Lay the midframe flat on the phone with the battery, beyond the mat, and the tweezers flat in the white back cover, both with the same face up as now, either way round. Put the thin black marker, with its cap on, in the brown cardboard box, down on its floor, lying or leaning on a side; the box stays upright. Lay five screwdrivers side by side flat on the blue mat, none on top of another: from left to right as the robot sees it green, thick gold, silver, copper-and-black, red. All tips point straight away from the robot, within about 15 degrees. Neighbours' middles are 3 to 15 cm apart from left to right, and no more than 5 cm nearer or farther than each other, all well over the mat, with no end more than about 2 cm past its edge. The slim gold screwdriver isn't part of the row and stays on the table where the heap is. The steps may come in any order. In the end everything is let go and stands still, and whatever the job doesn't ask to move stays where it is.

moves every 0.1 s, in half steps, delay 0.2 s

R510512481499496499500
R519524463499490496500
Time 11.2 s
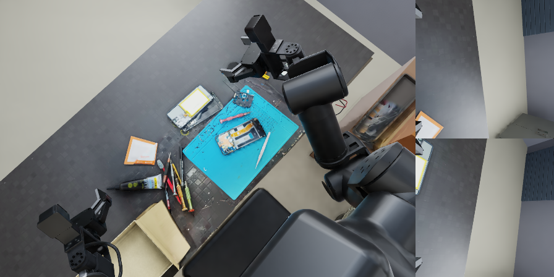C576 R513693360430557542551500586107e589689274 L419697262455560566582498558107e483690169

R536546434491464480479
R548558416487440465479
R557562416492430456465e636430570
R555564414496426455477
R557566416502424452467
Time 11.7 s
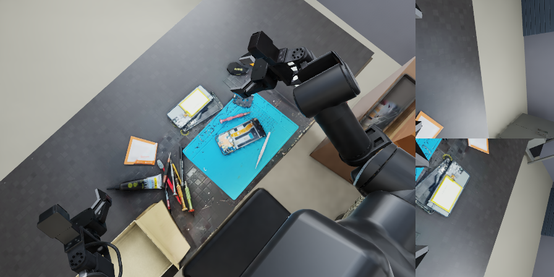C576 R520701345431571515521500598085e605683278 L419697262455560566582498558107e483690169

R555566414506424453477
R555564414512424456467
R555564414518424459477
R552562411523422461483
R552560409526422464493
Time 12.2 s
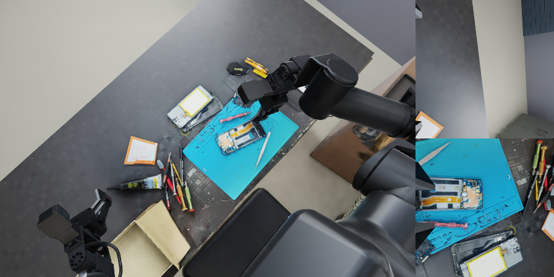C576 R534717324467593484453498588035e625663294 L419697262455560566582498558107e483690169

R549564411528428471500
R545572416526434478500
R529568444514462488500
R514558471503486494500
R504532496
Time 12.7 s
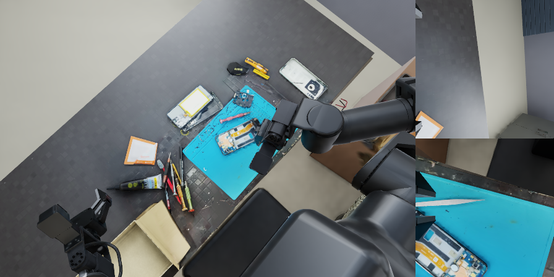C576 R545733305498600499410499544023e627653303 L419697262455560566582498558107e483690169

R501510496
hold
hold
R499504504
R496508507
R497510509
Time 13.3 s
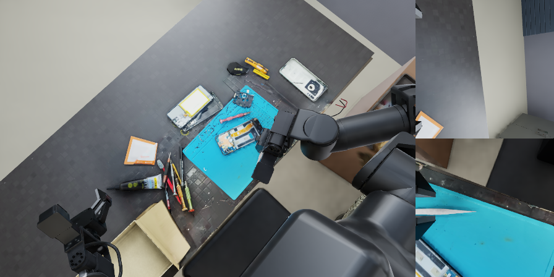C576 R547739303500600500408500540023e626655301 L419697262455560566582498558107e483690169

R497510506
R499510507
R499510507
R497510509
R497508506
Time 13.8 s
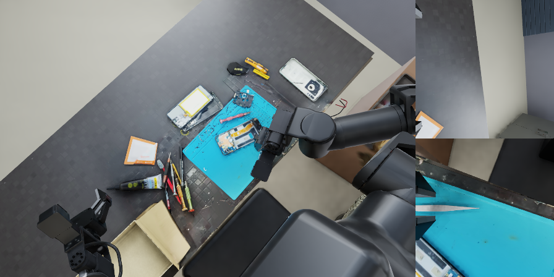C576 R546741304500600500408500540023e626656301 L419697262455560566582498558107e483690169

R497510503
R500512500
R500512500
R500510500
R500508500
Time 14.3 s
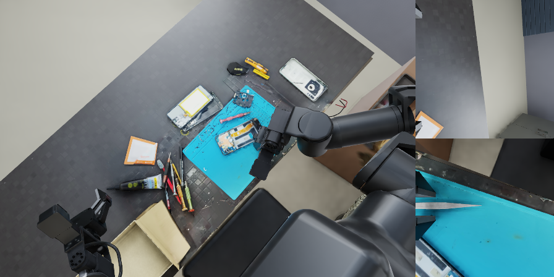C576 R546744305500600500408500540023e625657301 L419697262455560566582498558107e483690169

R500508500
R500508500
R500500500
R500500500
R500498500
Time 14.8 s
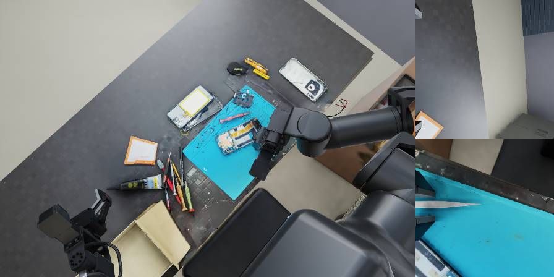C576 R546745306500600500408500540024e625658301 L419697262455560566582498558107e483690169

hold
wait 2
R499500499500500500477
R499500499500500500477
R500500497500500500488
R500500497500500500493
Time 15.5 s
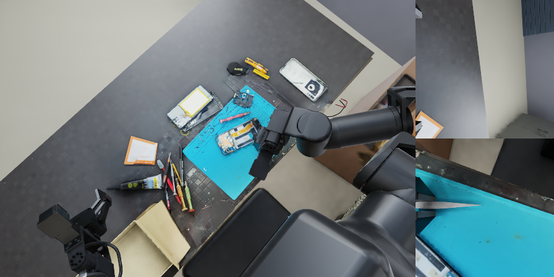C576 R546745306500600500408500540010e625658301 L419697262455560566582498558107e483690169

R500500497500500500493
R500500500500500500493
hold
R501492499
R501484499
R507470513
R515460525500504500493
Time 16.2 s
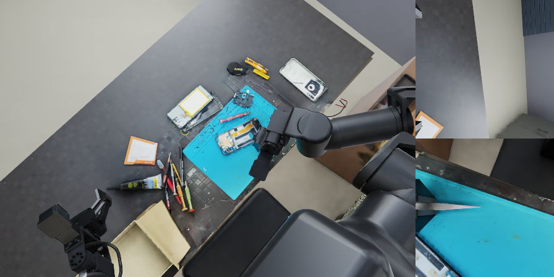C576 R546744305500600500408500540008e625657301 L419697262455560566582498558107e483690169

R535472564501534501493
R552490590501560501493
R563500599503574497493
R561502598501582499493
R558502595500584500493
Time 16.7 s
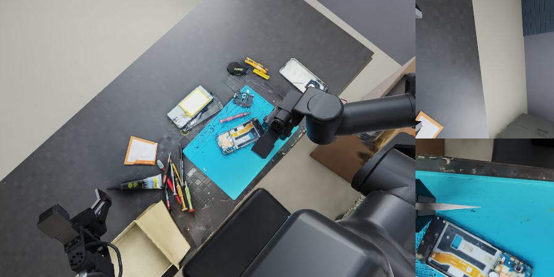C576 R554738318500600500425500566008e629650303 L419697262455560566582498558107e483690169

R560502597501586499493
R555502595501586501493
R551500597501586501493
R553498598501586501493
R551498600501586501493
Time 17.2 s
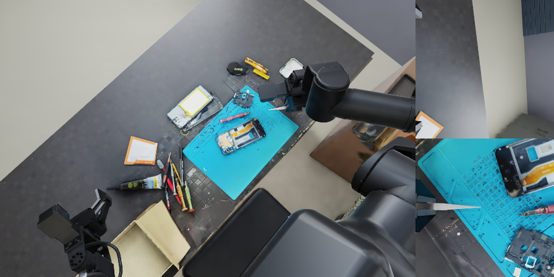C576 R569739342501600499493501600009e628658297 L419697262455560566582498558107e483690169

R553500598501578501493
R550500598503570503493
R537504574501542501493
R521508551501516501493
R510508524
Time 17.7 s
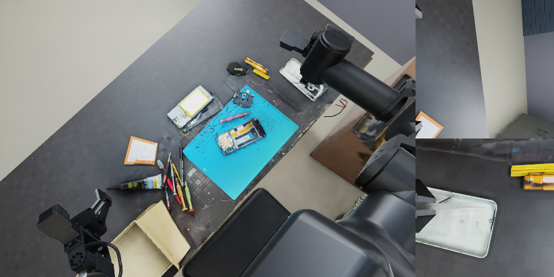C576 R584740365500600500557500582009e616666300 L419697262455560566582498558107e483690169

R502502507
hold
hold
hold
hold
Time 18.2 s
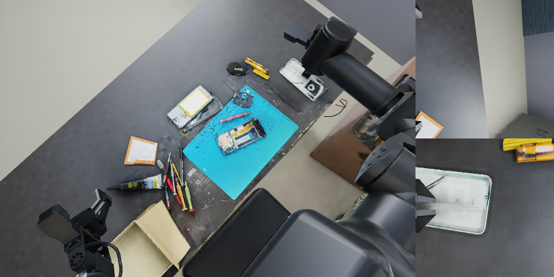C576 R585741370500600500561500580009e613666302 L419697262455560566582498558107e483690169

R501508496
R503514491
R501516493
R501512499
R501508501500500500514
R500504503500500500510
R500502503500500500507
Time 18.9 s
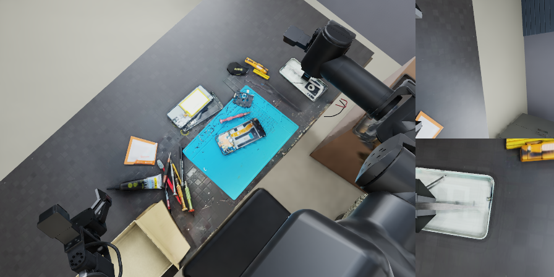C576 R585744369500600500561500580009e613668301 L419697262455560566582498558107e483690169

hold
hold
hold
R499488499
R500476500
R490456490500498500500
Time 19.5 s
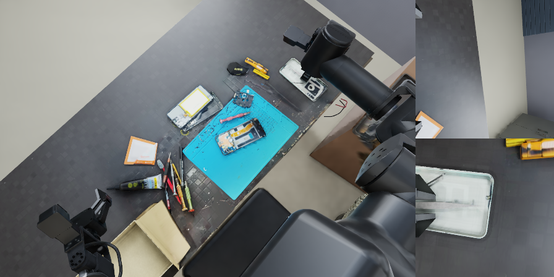C576 R585744369500600500561500579018e613667302 L419697262455560566582498558107e483690169

R478442479500494500500
R443460450500472500520
R415484424501452499520
R402498403499440499532
R401498401499438499522
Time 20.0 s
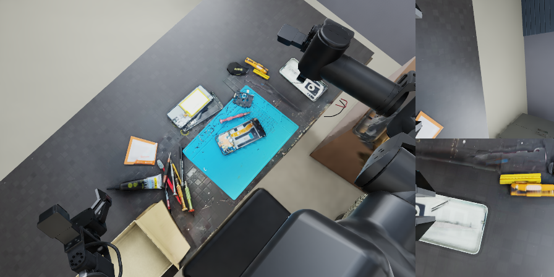C576 R577734362500600500550500587029e617664303 L419697262455560566582498558107e483690169

R399498403500436500533e492502506
R397498406500436500523e480504512
R396500403497436500523
R395498407500436500512
R399496411500442500506
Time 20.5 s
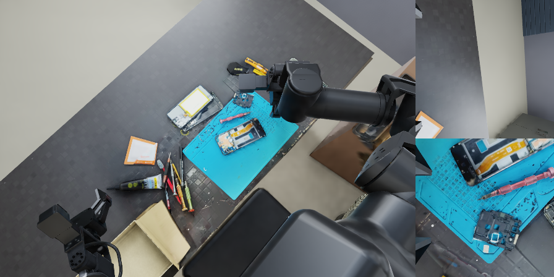C576 R551734337500600500496500600076e615664304 L419697262455560566582498558107e483690169

R401498413500450500500
R428506439501470501500e448528502
R457516461499488501500e464530488
R486516480
R496504493
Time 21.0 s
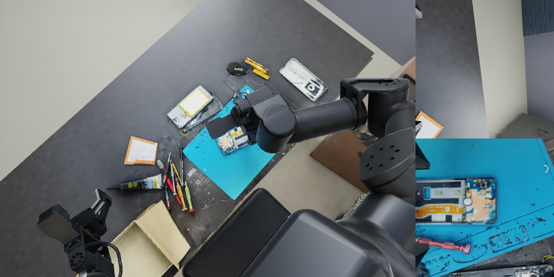C576 R529734318500600501457499590085e603666309 L419697262455560566582498558107e483690169

hold
hold
hold
R500522500
R499544499
R503544494
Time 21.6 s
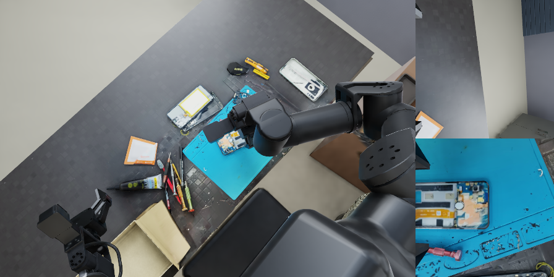C576 R527736317500600500457500590085e601668308 L419697262455560566582498558107e483690169

R504532496
R503524500
R501524499
R501516499e501516479
R501510499e502514480
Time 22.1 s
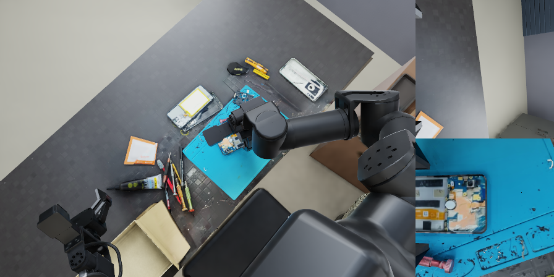C576 R527745317500600500457500590085e601672304 L419697262455560566582498558107e483690169

R503508497499500499477
R503502500500498500477
R503500500500498500485
R503500500500500500492
R500500500500500500491
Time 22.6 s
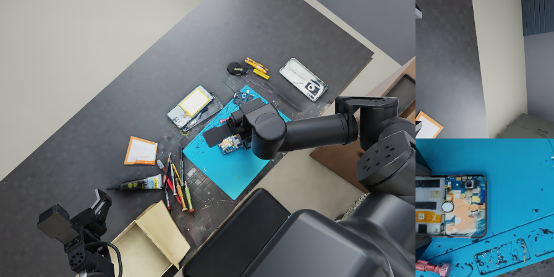C576 R527747317500600500456500590072e601674301 L419697262455560566582498558107e483690169

R500500500500500500491
R500492500
R500484500
R489466509
R476454516
R436468544501486501490
R404488563501476501490
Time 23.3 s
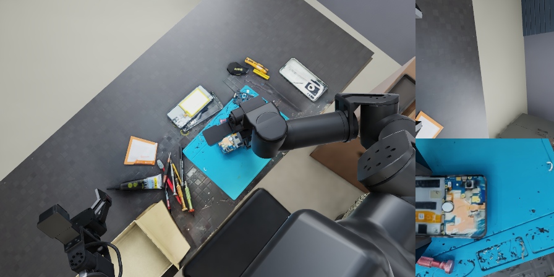C576 R527742317501600499456501590072e599673303 L419697262455560566582498558107e483690169

R388496576501474501490
R384498577501472501490
R385500578504474501490
R390500577503474500490
R418500557501484501490
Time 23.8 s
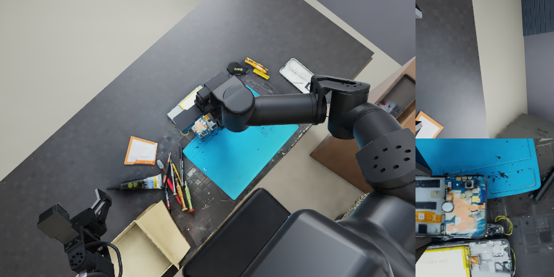C576 R502741332500600499437501578072e581671310 L419697262455560566582498558107e483690169

R441496543
R473500519
R490498507
hold
hold
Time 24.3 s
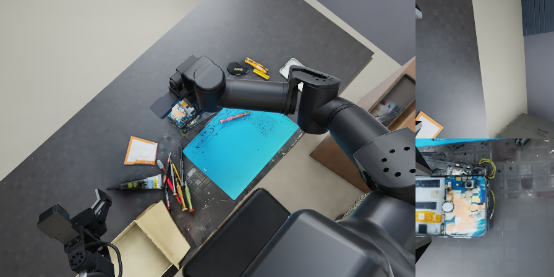C576 R487741343499600500430500571072e563667312 L419697262455560566582498558107e483690169

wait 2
R497506500
R499514499
R500514497
R501514499
R501510499499498499514
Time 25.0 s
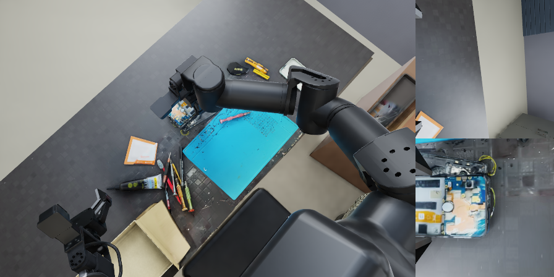C576 R486742343499600501430499571072e563667312 L419697262455560566582498558107e483690169

R501508499499500499514
R500504500500500500511
R499500499
hold
hold
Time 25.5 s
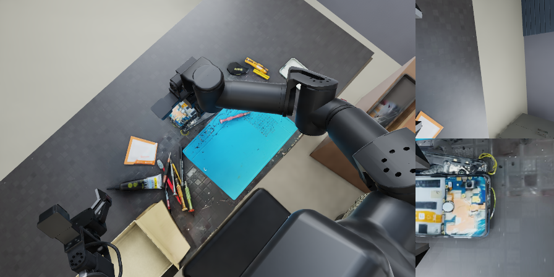C576 R486744343500600500430500571085e562667311 L419697262455560566582498558107e483690169

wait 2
R501488499
R501476499
R511462500500502500500
R521452498500504500500
R558466489501520501471
R590486479501534501471
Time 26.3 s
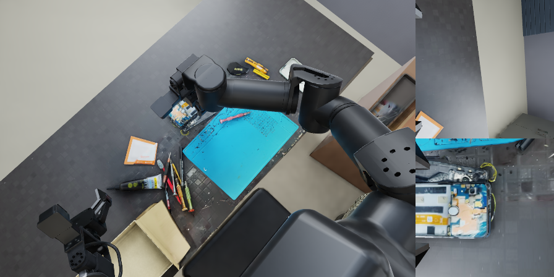C576 R488738342500600500430500572085e566667312 L419697262455560566582498558107e483690169

R613502470499540499460
R615502467499544499466
R608504468499540499476
R600506471499534501490
R569512480499518501500
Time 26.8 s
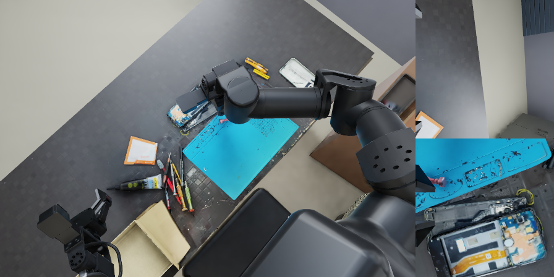C576 R512735337500600501458499591032e585669311 L419697262455560566582498558107e483690169

R539520488e532500490
R517512494
R506502500
hold
hold
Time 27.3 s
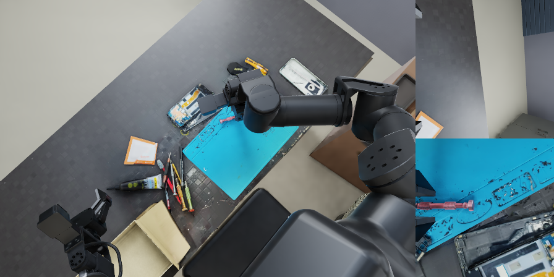C576 R525738333500600500469500595026e596670308 L419697262455560566582498558107e483690169

hold
R499512499
R497522497
R500530494
R501530499
R501520499
R501512499
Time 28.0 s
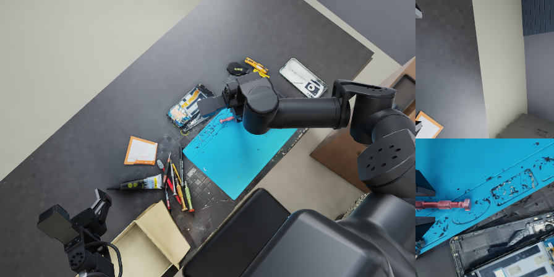C576 R524742333499600500469500595026e596671307 L419697262455560566582498558107e483690169

R500506500500500500475
R503502500500500500475
R503500500500500500486
R501500499500500500490
R500500500500500500490e498506493
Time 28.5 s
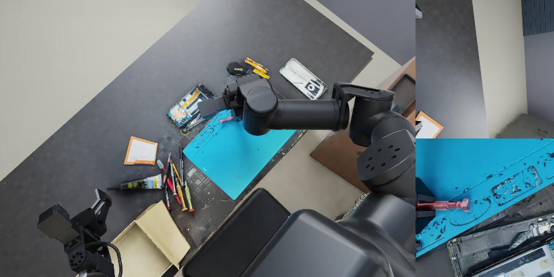C576 R525744333500600500469500595012e596672306 L419697262455560566582498558107e483690169

R500500500500500500490
hold
hold
hold
hold
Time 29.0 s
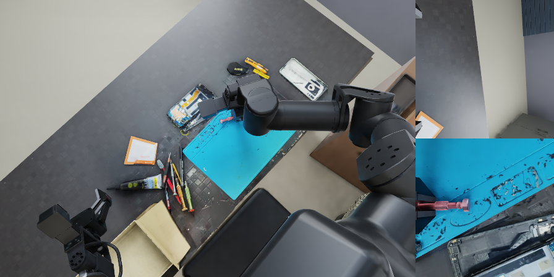C576 R525744333499600500469500595012e596673305 L419697262455560566582498558107e483690169

R500492500
R500484500
R506472497500492500490
R510464493501484499490
R515476490501454499490 L520510511499502499500e494498489
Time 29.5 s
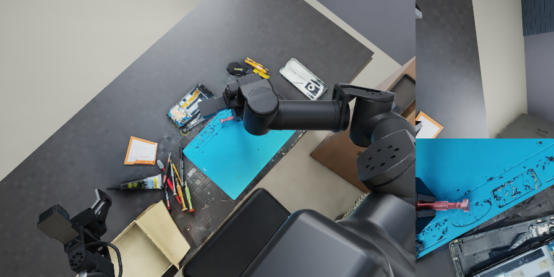C576 R525742333500600500468500595011e597671306 L419697262455560566582498558107e483690169

R517490486501428501490 L540522522497504497500e498498490
R524496487500420500490 L574544535481516490473
R524498487501416499490 L603558549470526482473
R524500490503414500490 L609550563466530481460
R525502485501414499490 L600554558460532484468e391462561
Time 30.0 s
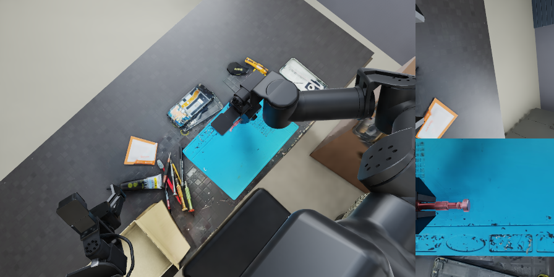C576 R528738329499600500423500564011e607662311 L431704267463569563586499552093e481690172

R525502491501416499490 L610564559452536484460e397454587
R521502493501416499490 L623570563446540484466e419450619
R520502494501416499490 L626572563443540487466e443446640
R518502493503416500490 L619566564448538491479e469440645
R520502494503418500490 L601566556458532498490
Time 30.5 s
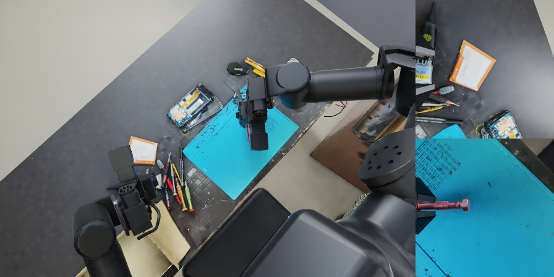C576 R534738324499600499401499488011e612651316 L458718281490591541596499527030e464682191

R518502493501422499490 L587568551463528501500
R514506494501448499490 L556562532479516499500
R511510491500472500490 L517550517492506500500e493474530
R507506493500488500490 L500530503e480482506
L490508502
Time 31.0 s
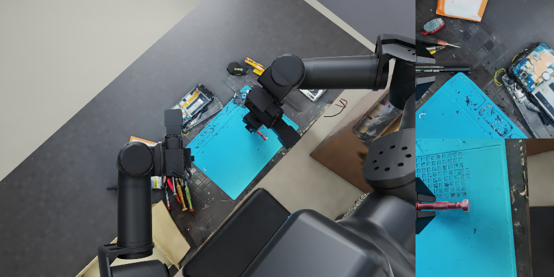C576 R539740322500600500427500431011e608649320 L480735293501599513600499505016e466672219

hold
hold
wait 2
L498512493500498500500
L498526487500496500500
L500530489
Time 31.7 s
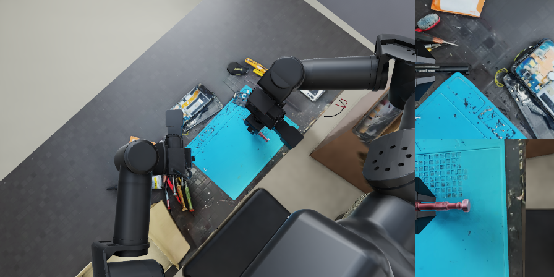C576 R539740321500600500429500429011e608649320 L480738294500599512600500504016e463670220

L503526497e482490496
R500508500 L501518501e476482502
R500514500 L491512497
R501516499 L496506499
R501516499 L499504499
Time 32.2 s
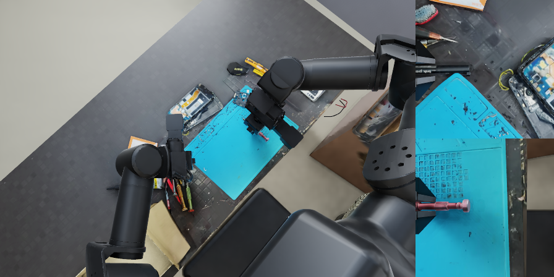C576 R539741322500600501430500429011e608649320 L480744293500599512600499506016e461669218

R501510499500500500514 L499502499501498501485e477482500
R501506496500500500510 L500502497500500500485e473478499
R501504496500500500508 L494502494499502501491
R503502497 L499500499499500501491
L499500499500500500491
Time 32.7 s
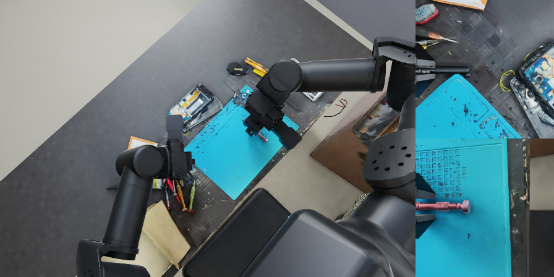C576 R539743322500600501430501429020e607650319 L480744292500599512600500506010e458666219

hold
hold
hold
hold
L499498499500496500491
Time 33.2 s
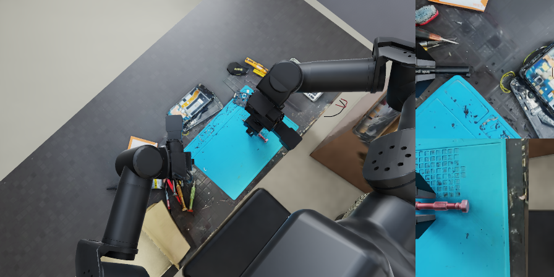C576 R539744321500600501430500429021e608650319 L479744292499599512600500506010e457666218

L493494499500492500491
L487466493500492500491
L484440488
L474422469e446474464
L461412451e427462449
L441442420
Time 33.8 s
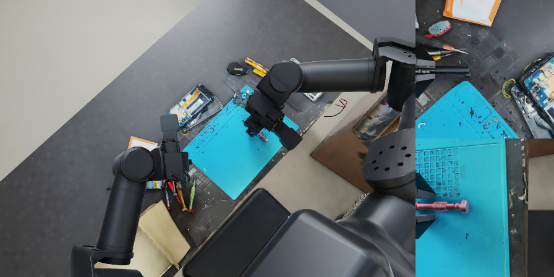C576 R539744321500600501430500429021e608650319 L478736289500599511599499511010e454666214

L443476398
L444496382
L447498382500502500491e454474381
L448498381e461466379
L443498381
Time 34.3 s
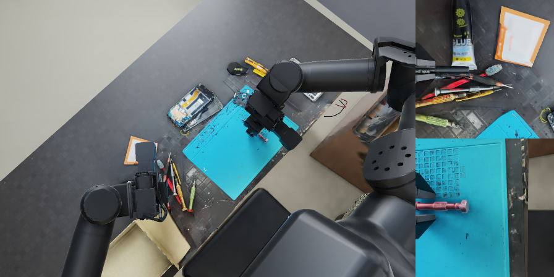C576 R539744321500600501430500429021e608650319 L464726266499599512599500510010e439660191

L446500381
L446498381
L446500384
L447502385
L463532414
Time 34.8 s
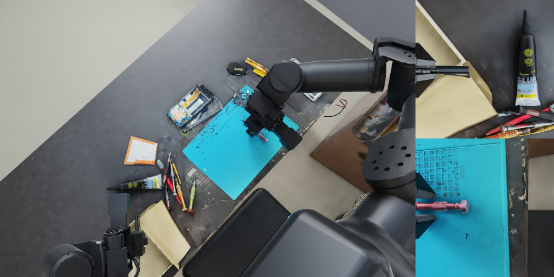C576 R539744321500600501430500429021e608650319 L450726235499599512600500509010e434651161

L476562444
L497566472
L503558486
L506532500
L504510499
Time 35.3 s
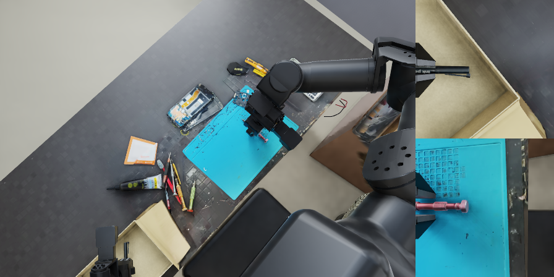C576 R539744321500600501430500429021e608650319 L442737219498599512600501509010e437645146

hold
hold
L499508501
L499514501
L503516500
L503514500
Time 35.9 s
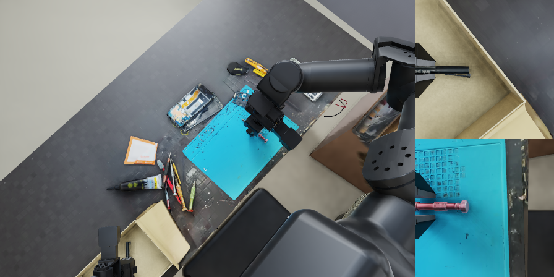C576 R539744321500600501430500429021e608650319 L442741219499599512600500510010e438647147

L503510500500500500514
L501506501500500500510
L501502501500500500508
hold
hold
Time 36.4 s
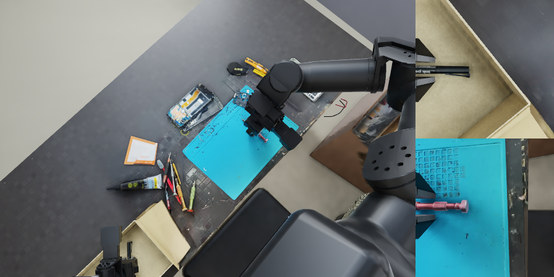C576 R539744321500600501430500429021e608650319 L443743219499599512600500509019e438648147

hold
R500488500 L501488499
R500476500 L500476497
R484464496 L496436499
R470456491500502500500 L493402502
R432468470500518503500 L482376513520494505500
R402486455500530503500 L476364522537486508500
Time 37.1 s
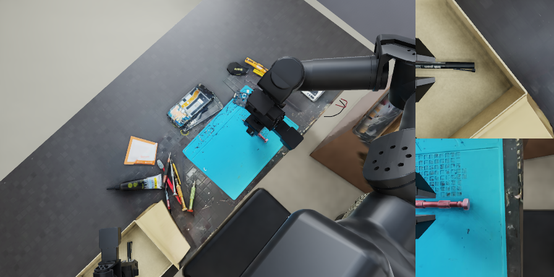C576 R538738320501600500429501429021e607650319 L444735218500599511600499510019e438643145

R390496438499538501500 L453384540545480511500
R389498440499544501500 L432412565550478512500
R389498434497544503500 L439444552533486509500
R390498435499544501500 L457466536517492505500
R390498435499544501495 L475482523509496503500
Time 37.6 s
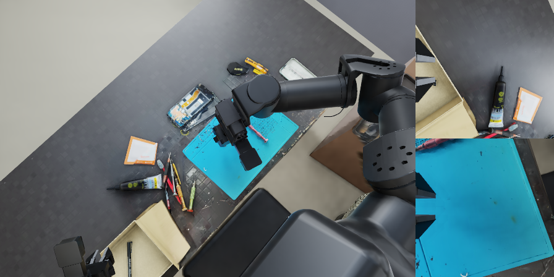C576 R513735309500600501410501457021e594662315 L433707229489589543597500524019e440622132

R390500435497544500495 L492492509
R391500437497544500500
R389498440499544501500
R394498442499536501500
R401500444500528500500e393496461
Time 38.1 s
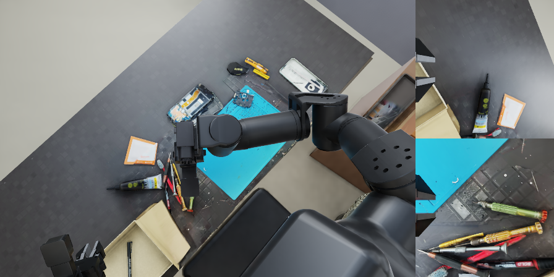C576 R485735294500600501400500498016e571676303 L429704233487587548596500527019e440621132

R433508463500516500500e423484484
R457514481
R484512496
R494502497
hold
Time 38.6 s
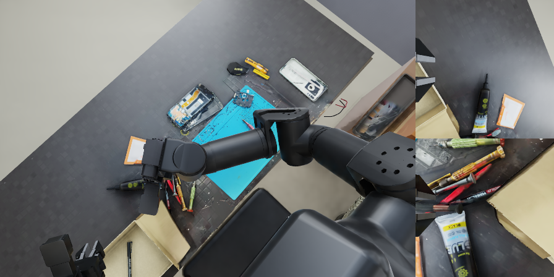C576 R468737284499600500401499515016e553677295 L429704233487587548596500526019e440621132

hold
R497506497501504499500
R497514494501506499500
R498520493
R501524496e495490511
R501518499e493486519
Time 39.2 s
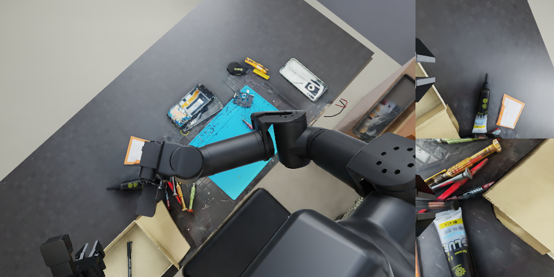C576 R467739283500600501402500518016e551677294 L429704233487587548596500526019e440621132

R500510508
R500506503
R501504501
R500502503500500500484
R500502503500500500484e495486517
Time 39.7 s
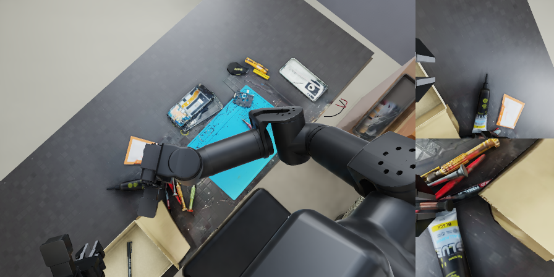C576 R467742283500600501402500518016e550675296 L429704233487587548596500526019e440621132

R500500503500500500490e495486517
R503500503501498499490
R501500501500500500491
hold
hold
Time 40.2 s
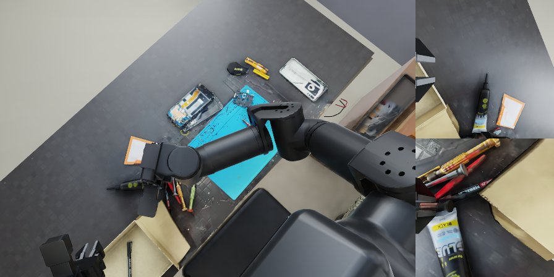C576 R467742283500600500402500518011e550674297 L429704233487587548596500526019e440621132

hold
hold
R500496500
R500490500
R508470500
R514452500
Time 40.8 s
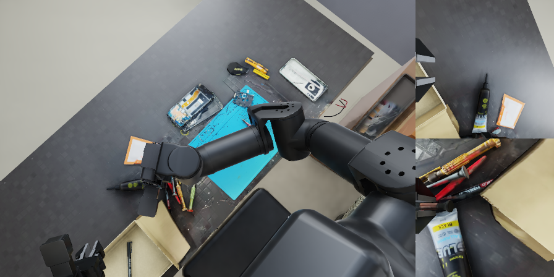C576 R467742283500600500402500518011e551674299 L429704233487587548596500526019e440621132

R550464518501488501491e545478554
R584484534501474501491e579472571
R615500550506456500491
R625502549504444501491
R632504553504442499490
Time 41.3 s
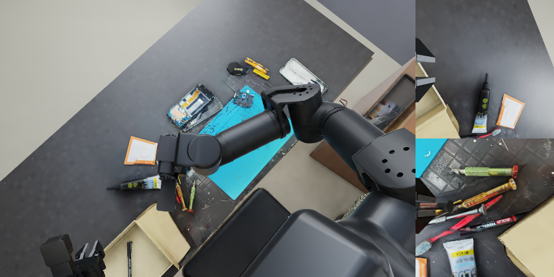C576 R480735287499600501400499504011e562669309 L429704233487587548596500526019e440621132

R630502553504442499491
R628502554504442501491
R630502556504442501491
R625502554506448500491
R620502552506454500491
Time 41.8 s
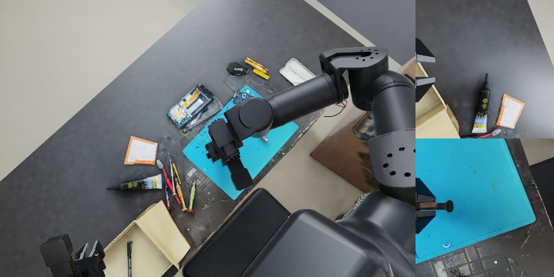C576 R514737300497600503413499451011e591654322 L429704233487587548596500526019e440621132

R584512534503472500491
R551522522501492499491
R521516507
R510506504
R500500500
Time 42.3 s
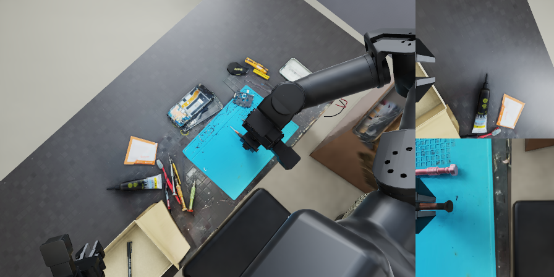C576 R535739309495600505429500429011e606642324 L429704233487587548596500526019e440621132

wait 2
R500508500
R500514500
R501516499
R499514499
R499510499500500500519
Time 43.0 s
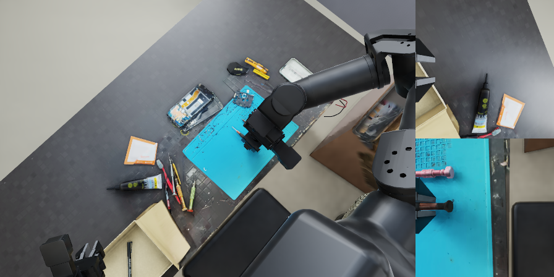C576 R536741310495600505429500429011e606642323 L429704233487587548596500526019e440621132

R500506500500500500519
R500504500500500500515
hold
hold
hold
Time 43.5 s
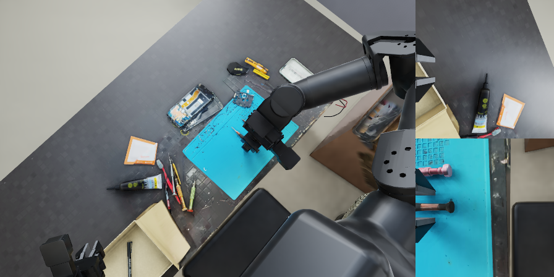C576 R535743310495600505429500429028e606643323 L429704233487587548596500526019e440621132

hold
R501488499
R501476499
R486462489500502500500
R470456479500504500500
R434472453499526501500
R408488431497550500500
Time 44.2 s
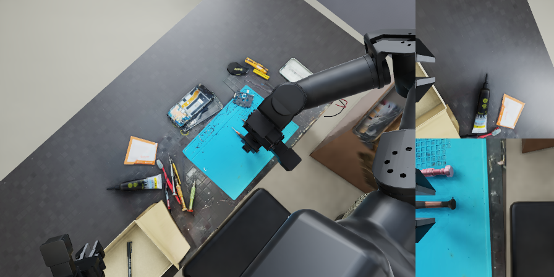C576 R535738308497600505428501430028e605644323 L429704233487587548596500526019e440621132

R401498410494558500500
R399500408494560500500
R398500407492560500500
R398498410493562502500
R404500415494556500500e403582428
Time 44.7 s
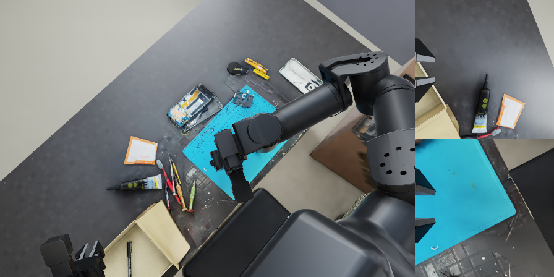C576 R511736290499600504404501472028e589659318 L429704233487587548596500526019e440621132

R408502417493548502500
R435512443496528501500
R463520464497508500500
R487516487
R496504496e489494506
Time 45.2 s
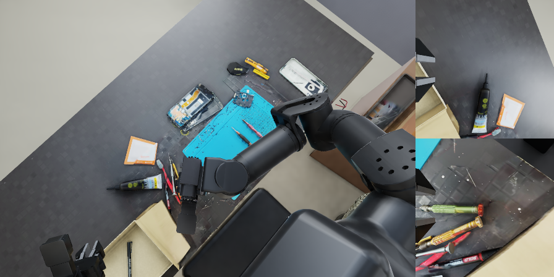C576 R490737273499600501401499512028e568676304 L429704233487587548596500526019e440621132

Re493492510
R499498504
hold
hold
R501508499500502500500
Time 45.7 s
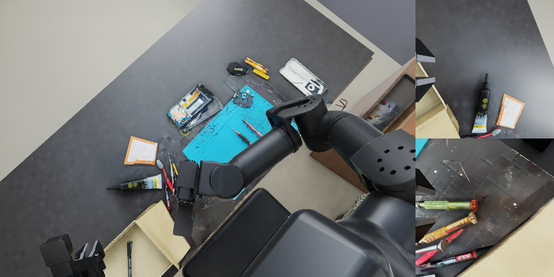C576 R489738271500600500401500512028e565676303 L429704233487587548596500526019e440621132

R503520494500504500500
R503528494
R503530494
R503520497e493496504
R503512497e490492507
R499504504501500499472
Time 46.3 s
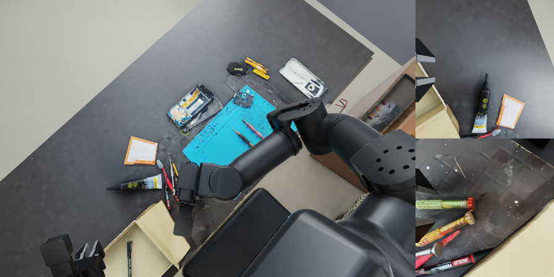C576 R489743271499600500401499514028e566677301 L429704233487587548596500526019e440621132

R501502504501500499472
R500500503500500500484
R500500500500500500488
R500500500500500500488
R500500500500500500488
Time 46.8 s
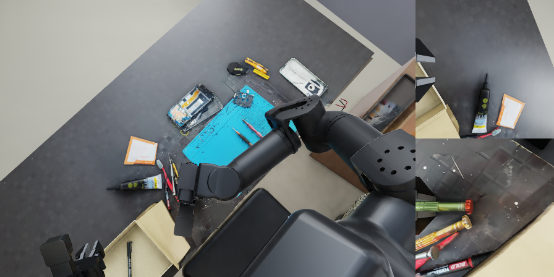C576 R489744271500600500401500514013e565676303 L429704233487587548596500526019e440621132

R500496500
R500490500
R506466500
R510446501
R522458518500474503490
R535478536500450503490e538446567
R549494561503430500490e547426578
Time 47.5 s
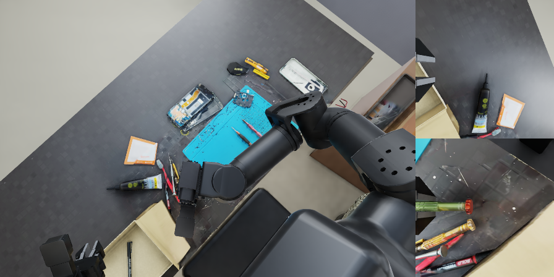C576 R491737271500600500400500510013e566673306 L429704233487587548596500526019e440621132

R549498570503416500490
R551504574503416500490
R547506573503420500490
R535518556503450500490
R520526539503476500490
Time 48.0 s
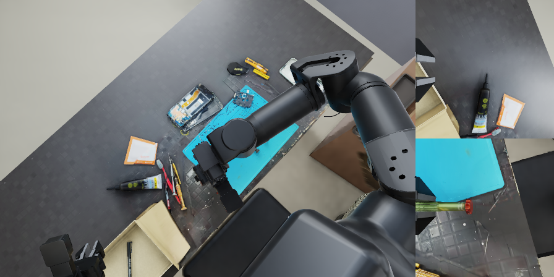C576 R504737284499600499418499443013e576657322 L429704233487587548596500526019e440621132

R513518515501490499490
R504504507
hold
hold
R499506501
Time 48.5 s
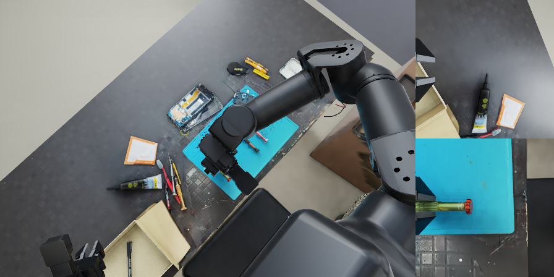C576 R508740290500600500430500429013e577653324 L429704233487587548596500526019e440621132

R499514501
R500516500
R503514497
R500510497499500499514
R500506497499500499510
R500504497500498500508
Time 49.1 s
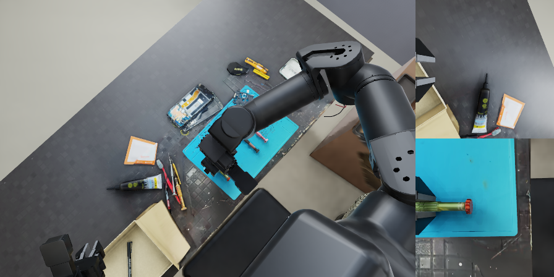C576 R507743291500600501429500429014e577653324 L429704233487587548596500526019e440621132

R500502497
hold
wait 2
R501490499
R501478499
R487462487497506503500
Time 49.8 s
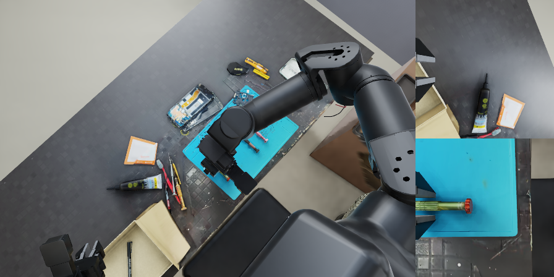C576 R507743291500600501430500429022e576654324 L429704233487587548596500526019e440621132

R473452474496510504500
R442466439490530513500
R415484407486550520500
R416496388485554521500
R419498391486552523500
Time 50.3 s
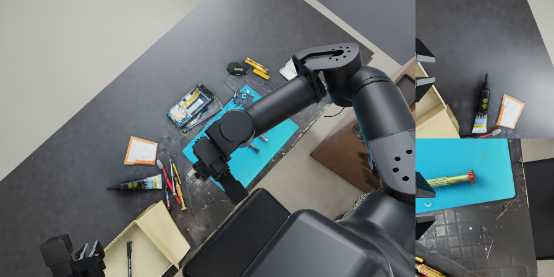C576 R499735283493600497419493442022e575656322 L429704233487587548596500526019e440621132

R443508420489532514500
R468518447494512506500e479542458
R484514485e493522476
R497506492
hold
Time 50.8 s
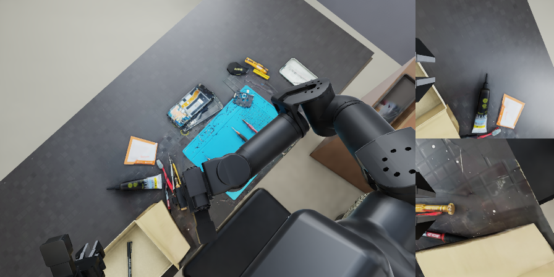C576 R483737263478597494407477470022e568670310 L429704233487587548596500526019e440621132

hold
hold
R494512503
R489524506500502500500
R490528502
R494526497
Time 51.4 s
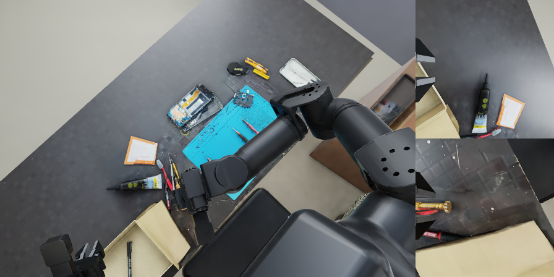C576 R482739264478597494407477471022e567671309 L429704233487587548596500526019e440621132

R499518496
R500512497
R500508497
R501504499
R500502500500500500478
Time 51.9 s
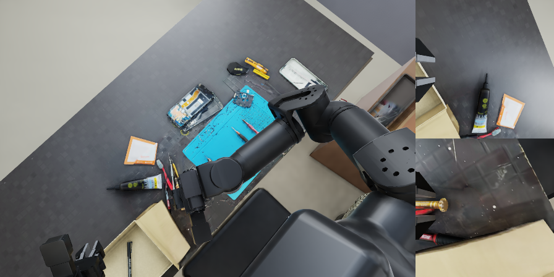C576 R480743264478597494407477472022e566672308 L429704233487587548596500526019e440621132

R500502500500500500478
R500502500500500500489
R500500500500500500491
R500500500499500499491
R500500500499500499491
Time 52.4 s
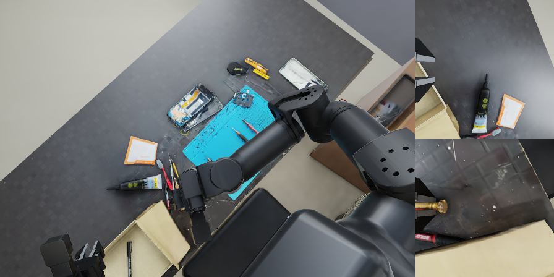C576 R480743264478597494407477472010e566672307 L429704233487587548596500526019e440621132

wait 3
R501496501
R503492503
R513470504
R519448507
R539456523501492499491
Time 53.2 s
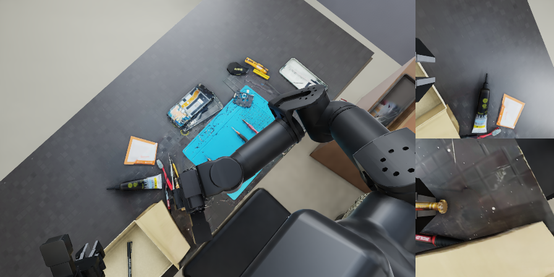C576 R482742264479598494407478472010e567671308 L429704233487587548596500526019e440621132

R560472539504484496491
R582490559507472490491
R593498565507462484491
R596502576510462484491
R596500573513462487491
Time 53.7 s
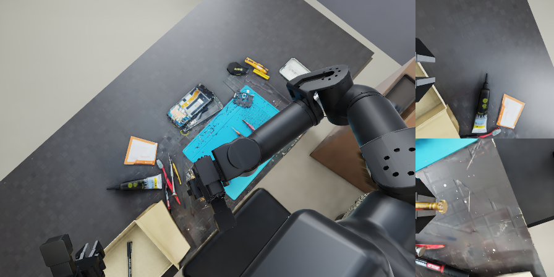C576 R497736272487599493411485456010e578663317 L429704233487587548596500526019e440621132

R592502569511466488491
R585504562510468490491
R556512543507482496491e538482504
R530518524503494500491e525498497
R513514507
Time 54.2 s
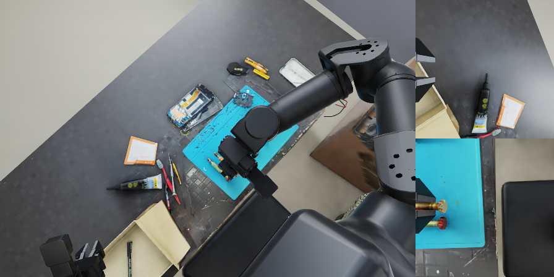C576 R520738289499600500429499430010e590651324 L429704233487587548596500526019e440621132

R504504504
hold
hold
R500506500
R500512500
R501514499
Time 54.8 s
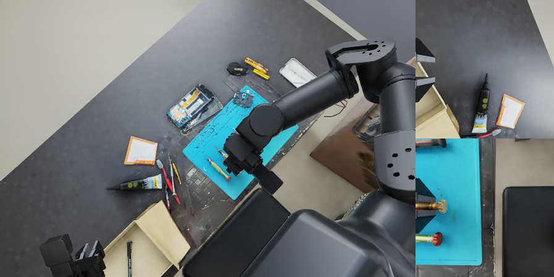C576 R523740291499600500430500429010e593651324 L429704233487587548596500526019e440621132

R500512497
R499508499499500499514
R499506499500500500510
R499502499500500500508
hold
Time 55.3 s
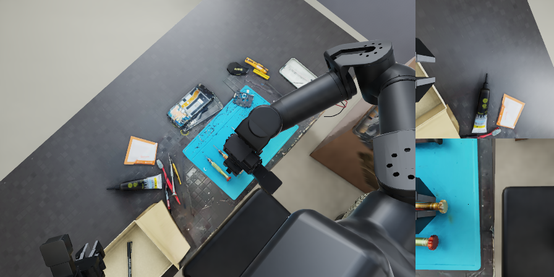C576 R523743291500600500430500429015e592651324 L429704233487587548596500526019e440621132

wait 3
R499488499
R499476499
R477462495501504501500
R457456489501508501500
R412470473500526503500
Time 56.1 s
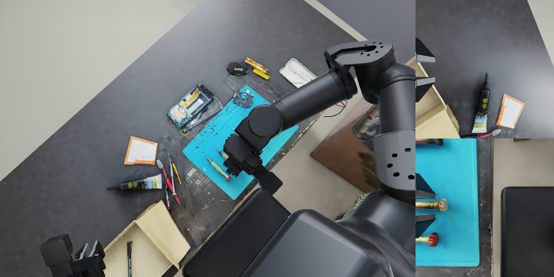C576 R523740290500600500429500429019e590652323 L429704233487587548596500526019e440621132

R378488463500546503500
R366498451499552501500
R368500453499554501500
R372500454499552501500
R376500456499548501500
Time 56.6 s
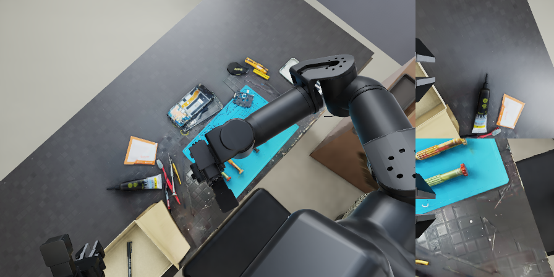C576 R497735283500600501409501458019e573661318 L429704233487587548596500526019e440621132

R412508468499528501500
R447518480499510501500
R479514496
R496504499
hold
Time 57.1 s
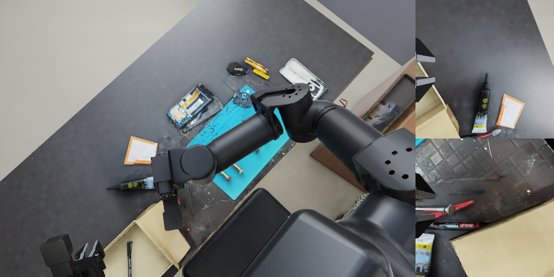C576 R475737275499600500401499484019e554669307 L429704233487587548596500526019e440621132

hold
R499510507
R496516513500504500500
R497522509
R499526501
R501520499
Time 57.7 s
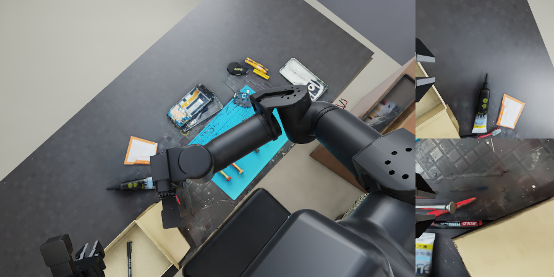C576 R474740276499600500401499485019e553669306 L429704233487587548596500526019e440621132

R501512499
R499504499500500500481
R500502500500500500481
R500502500500498500491
R500502500500498500494e494492506
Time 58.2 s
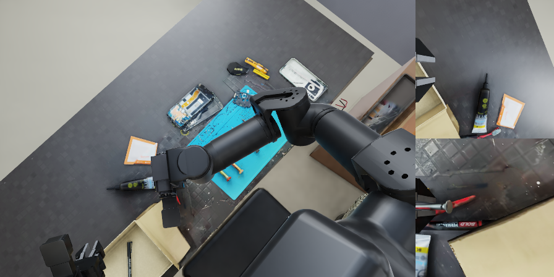C576 R474743276499600500401499486008e553670305 L429704233487587548596500526019e440621132

R500500500500500500494
R500500503501500499494
hold
hold
hold
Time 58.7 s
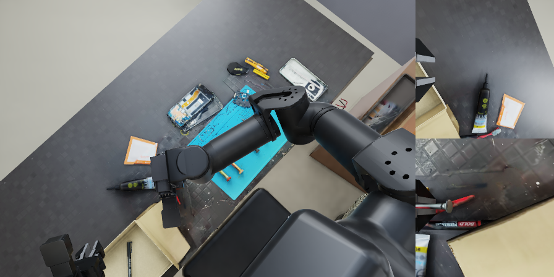C576 R474743276500600500401500485007e552669306 L429704233487587548596500526019e440621132

hold
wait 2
R503496491
R504490482
R508474472
R511462466
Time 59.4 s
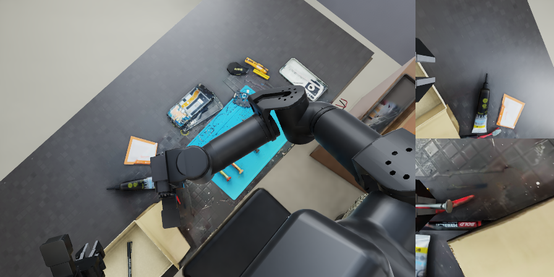C576 R474743276500600501401500486007e553669306 L429704233487587548596500526019e440621132

R537464491499496501494
R563472519499492501494
R590488545501476501494
R603496552501462501494e595454566
R613502559503458500494e600444560
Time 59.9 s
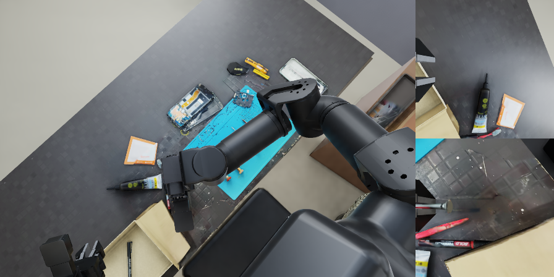C576 R484736275500600501402500480007e561666311 L429704233487587548596500526019e440621132

R610500562504456501494
R610502559503456500494
R610500559503458500494
R603500558504464501494
R599504553501468501494
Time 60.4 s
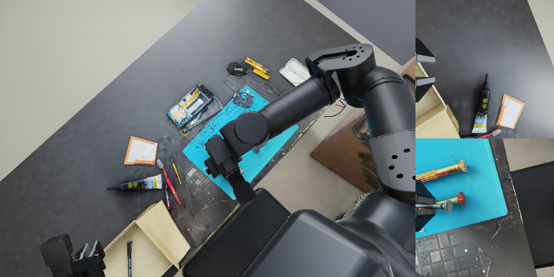C576 R513737290498600502418500443007e585653323 L429704233487587548596500526019e440621132

R567512534500480500494
R537520522501494499494
R511514505
R506506500
hold
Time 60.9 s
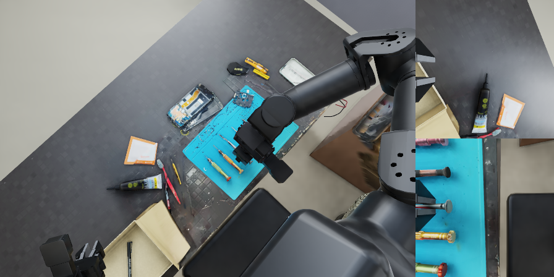C576 R530740299497600503429500429007e599644325 L429704233487587548596500526019e440621132

hold
R500506497
R500512497
R500514497
R499512499
R499508499500500500514
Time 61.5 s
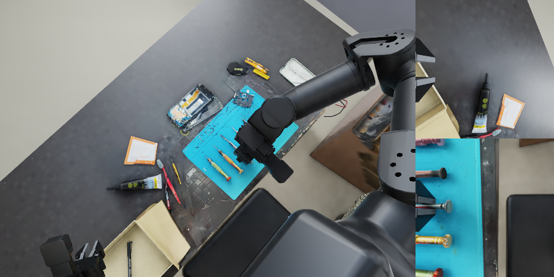C576 R530742299497600503430500429007e599645325 L429704233487587548596500526019e440621132

R499504499500500500510
R499502499500500500507
hold
hold
hold
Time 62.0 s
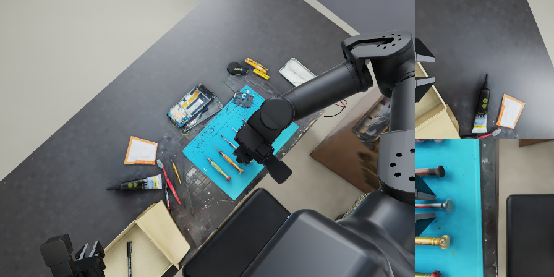C576 R530743299498600503430500429016e599645325 L429704233487587548596500526019e440621132

R501488499
R501476499
R493438502501504501515
R489404503500508503515
R461388509500516503540
R439386514501526501540
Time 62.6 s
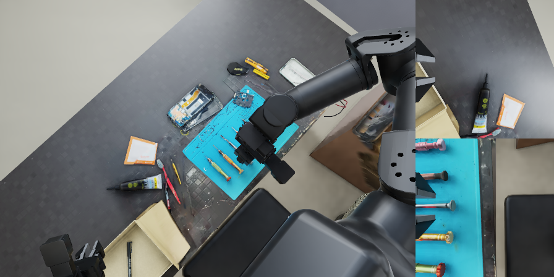C576 R530735298498600502428500431025e600643326 L429704233487587548596500526019e440621132

R438410510501520504530
R455436506501510504512
R477468503
R490488502
hold
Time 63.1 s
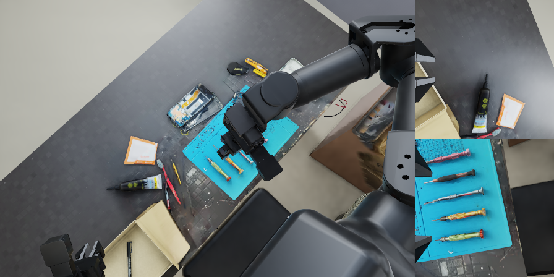C576 R520714300498600503418500443070e598638328 L429704233487587548596500526019e440621132

hold
hold
hold
hold
hold
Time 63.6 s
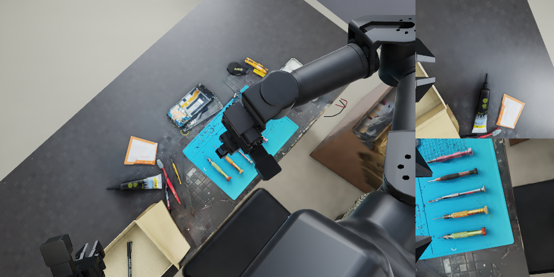C576 R519713300498600503418500443070e597638328 L429704233487587548596500526019e440621132

hold
hold
hold
hold
hold
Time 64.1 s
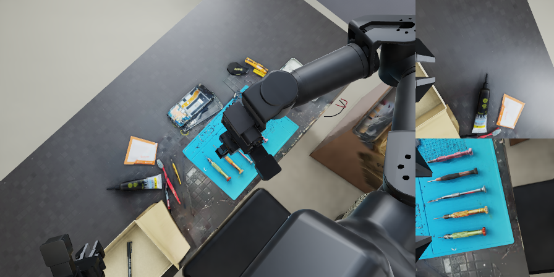C576 R519713300498600503418500442070e597638328 L429704233487587548596500526019e440621132

hold
hold
hold
hold
hold
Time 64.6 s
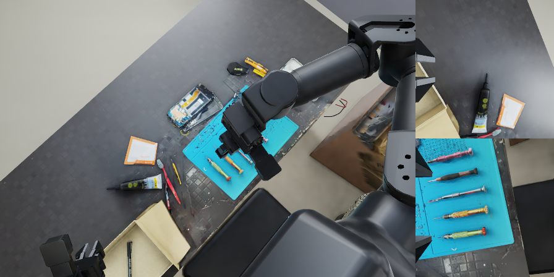C576 R519713300498600503418500442070e597638328 L429704233487587548596500526019e440621132

done
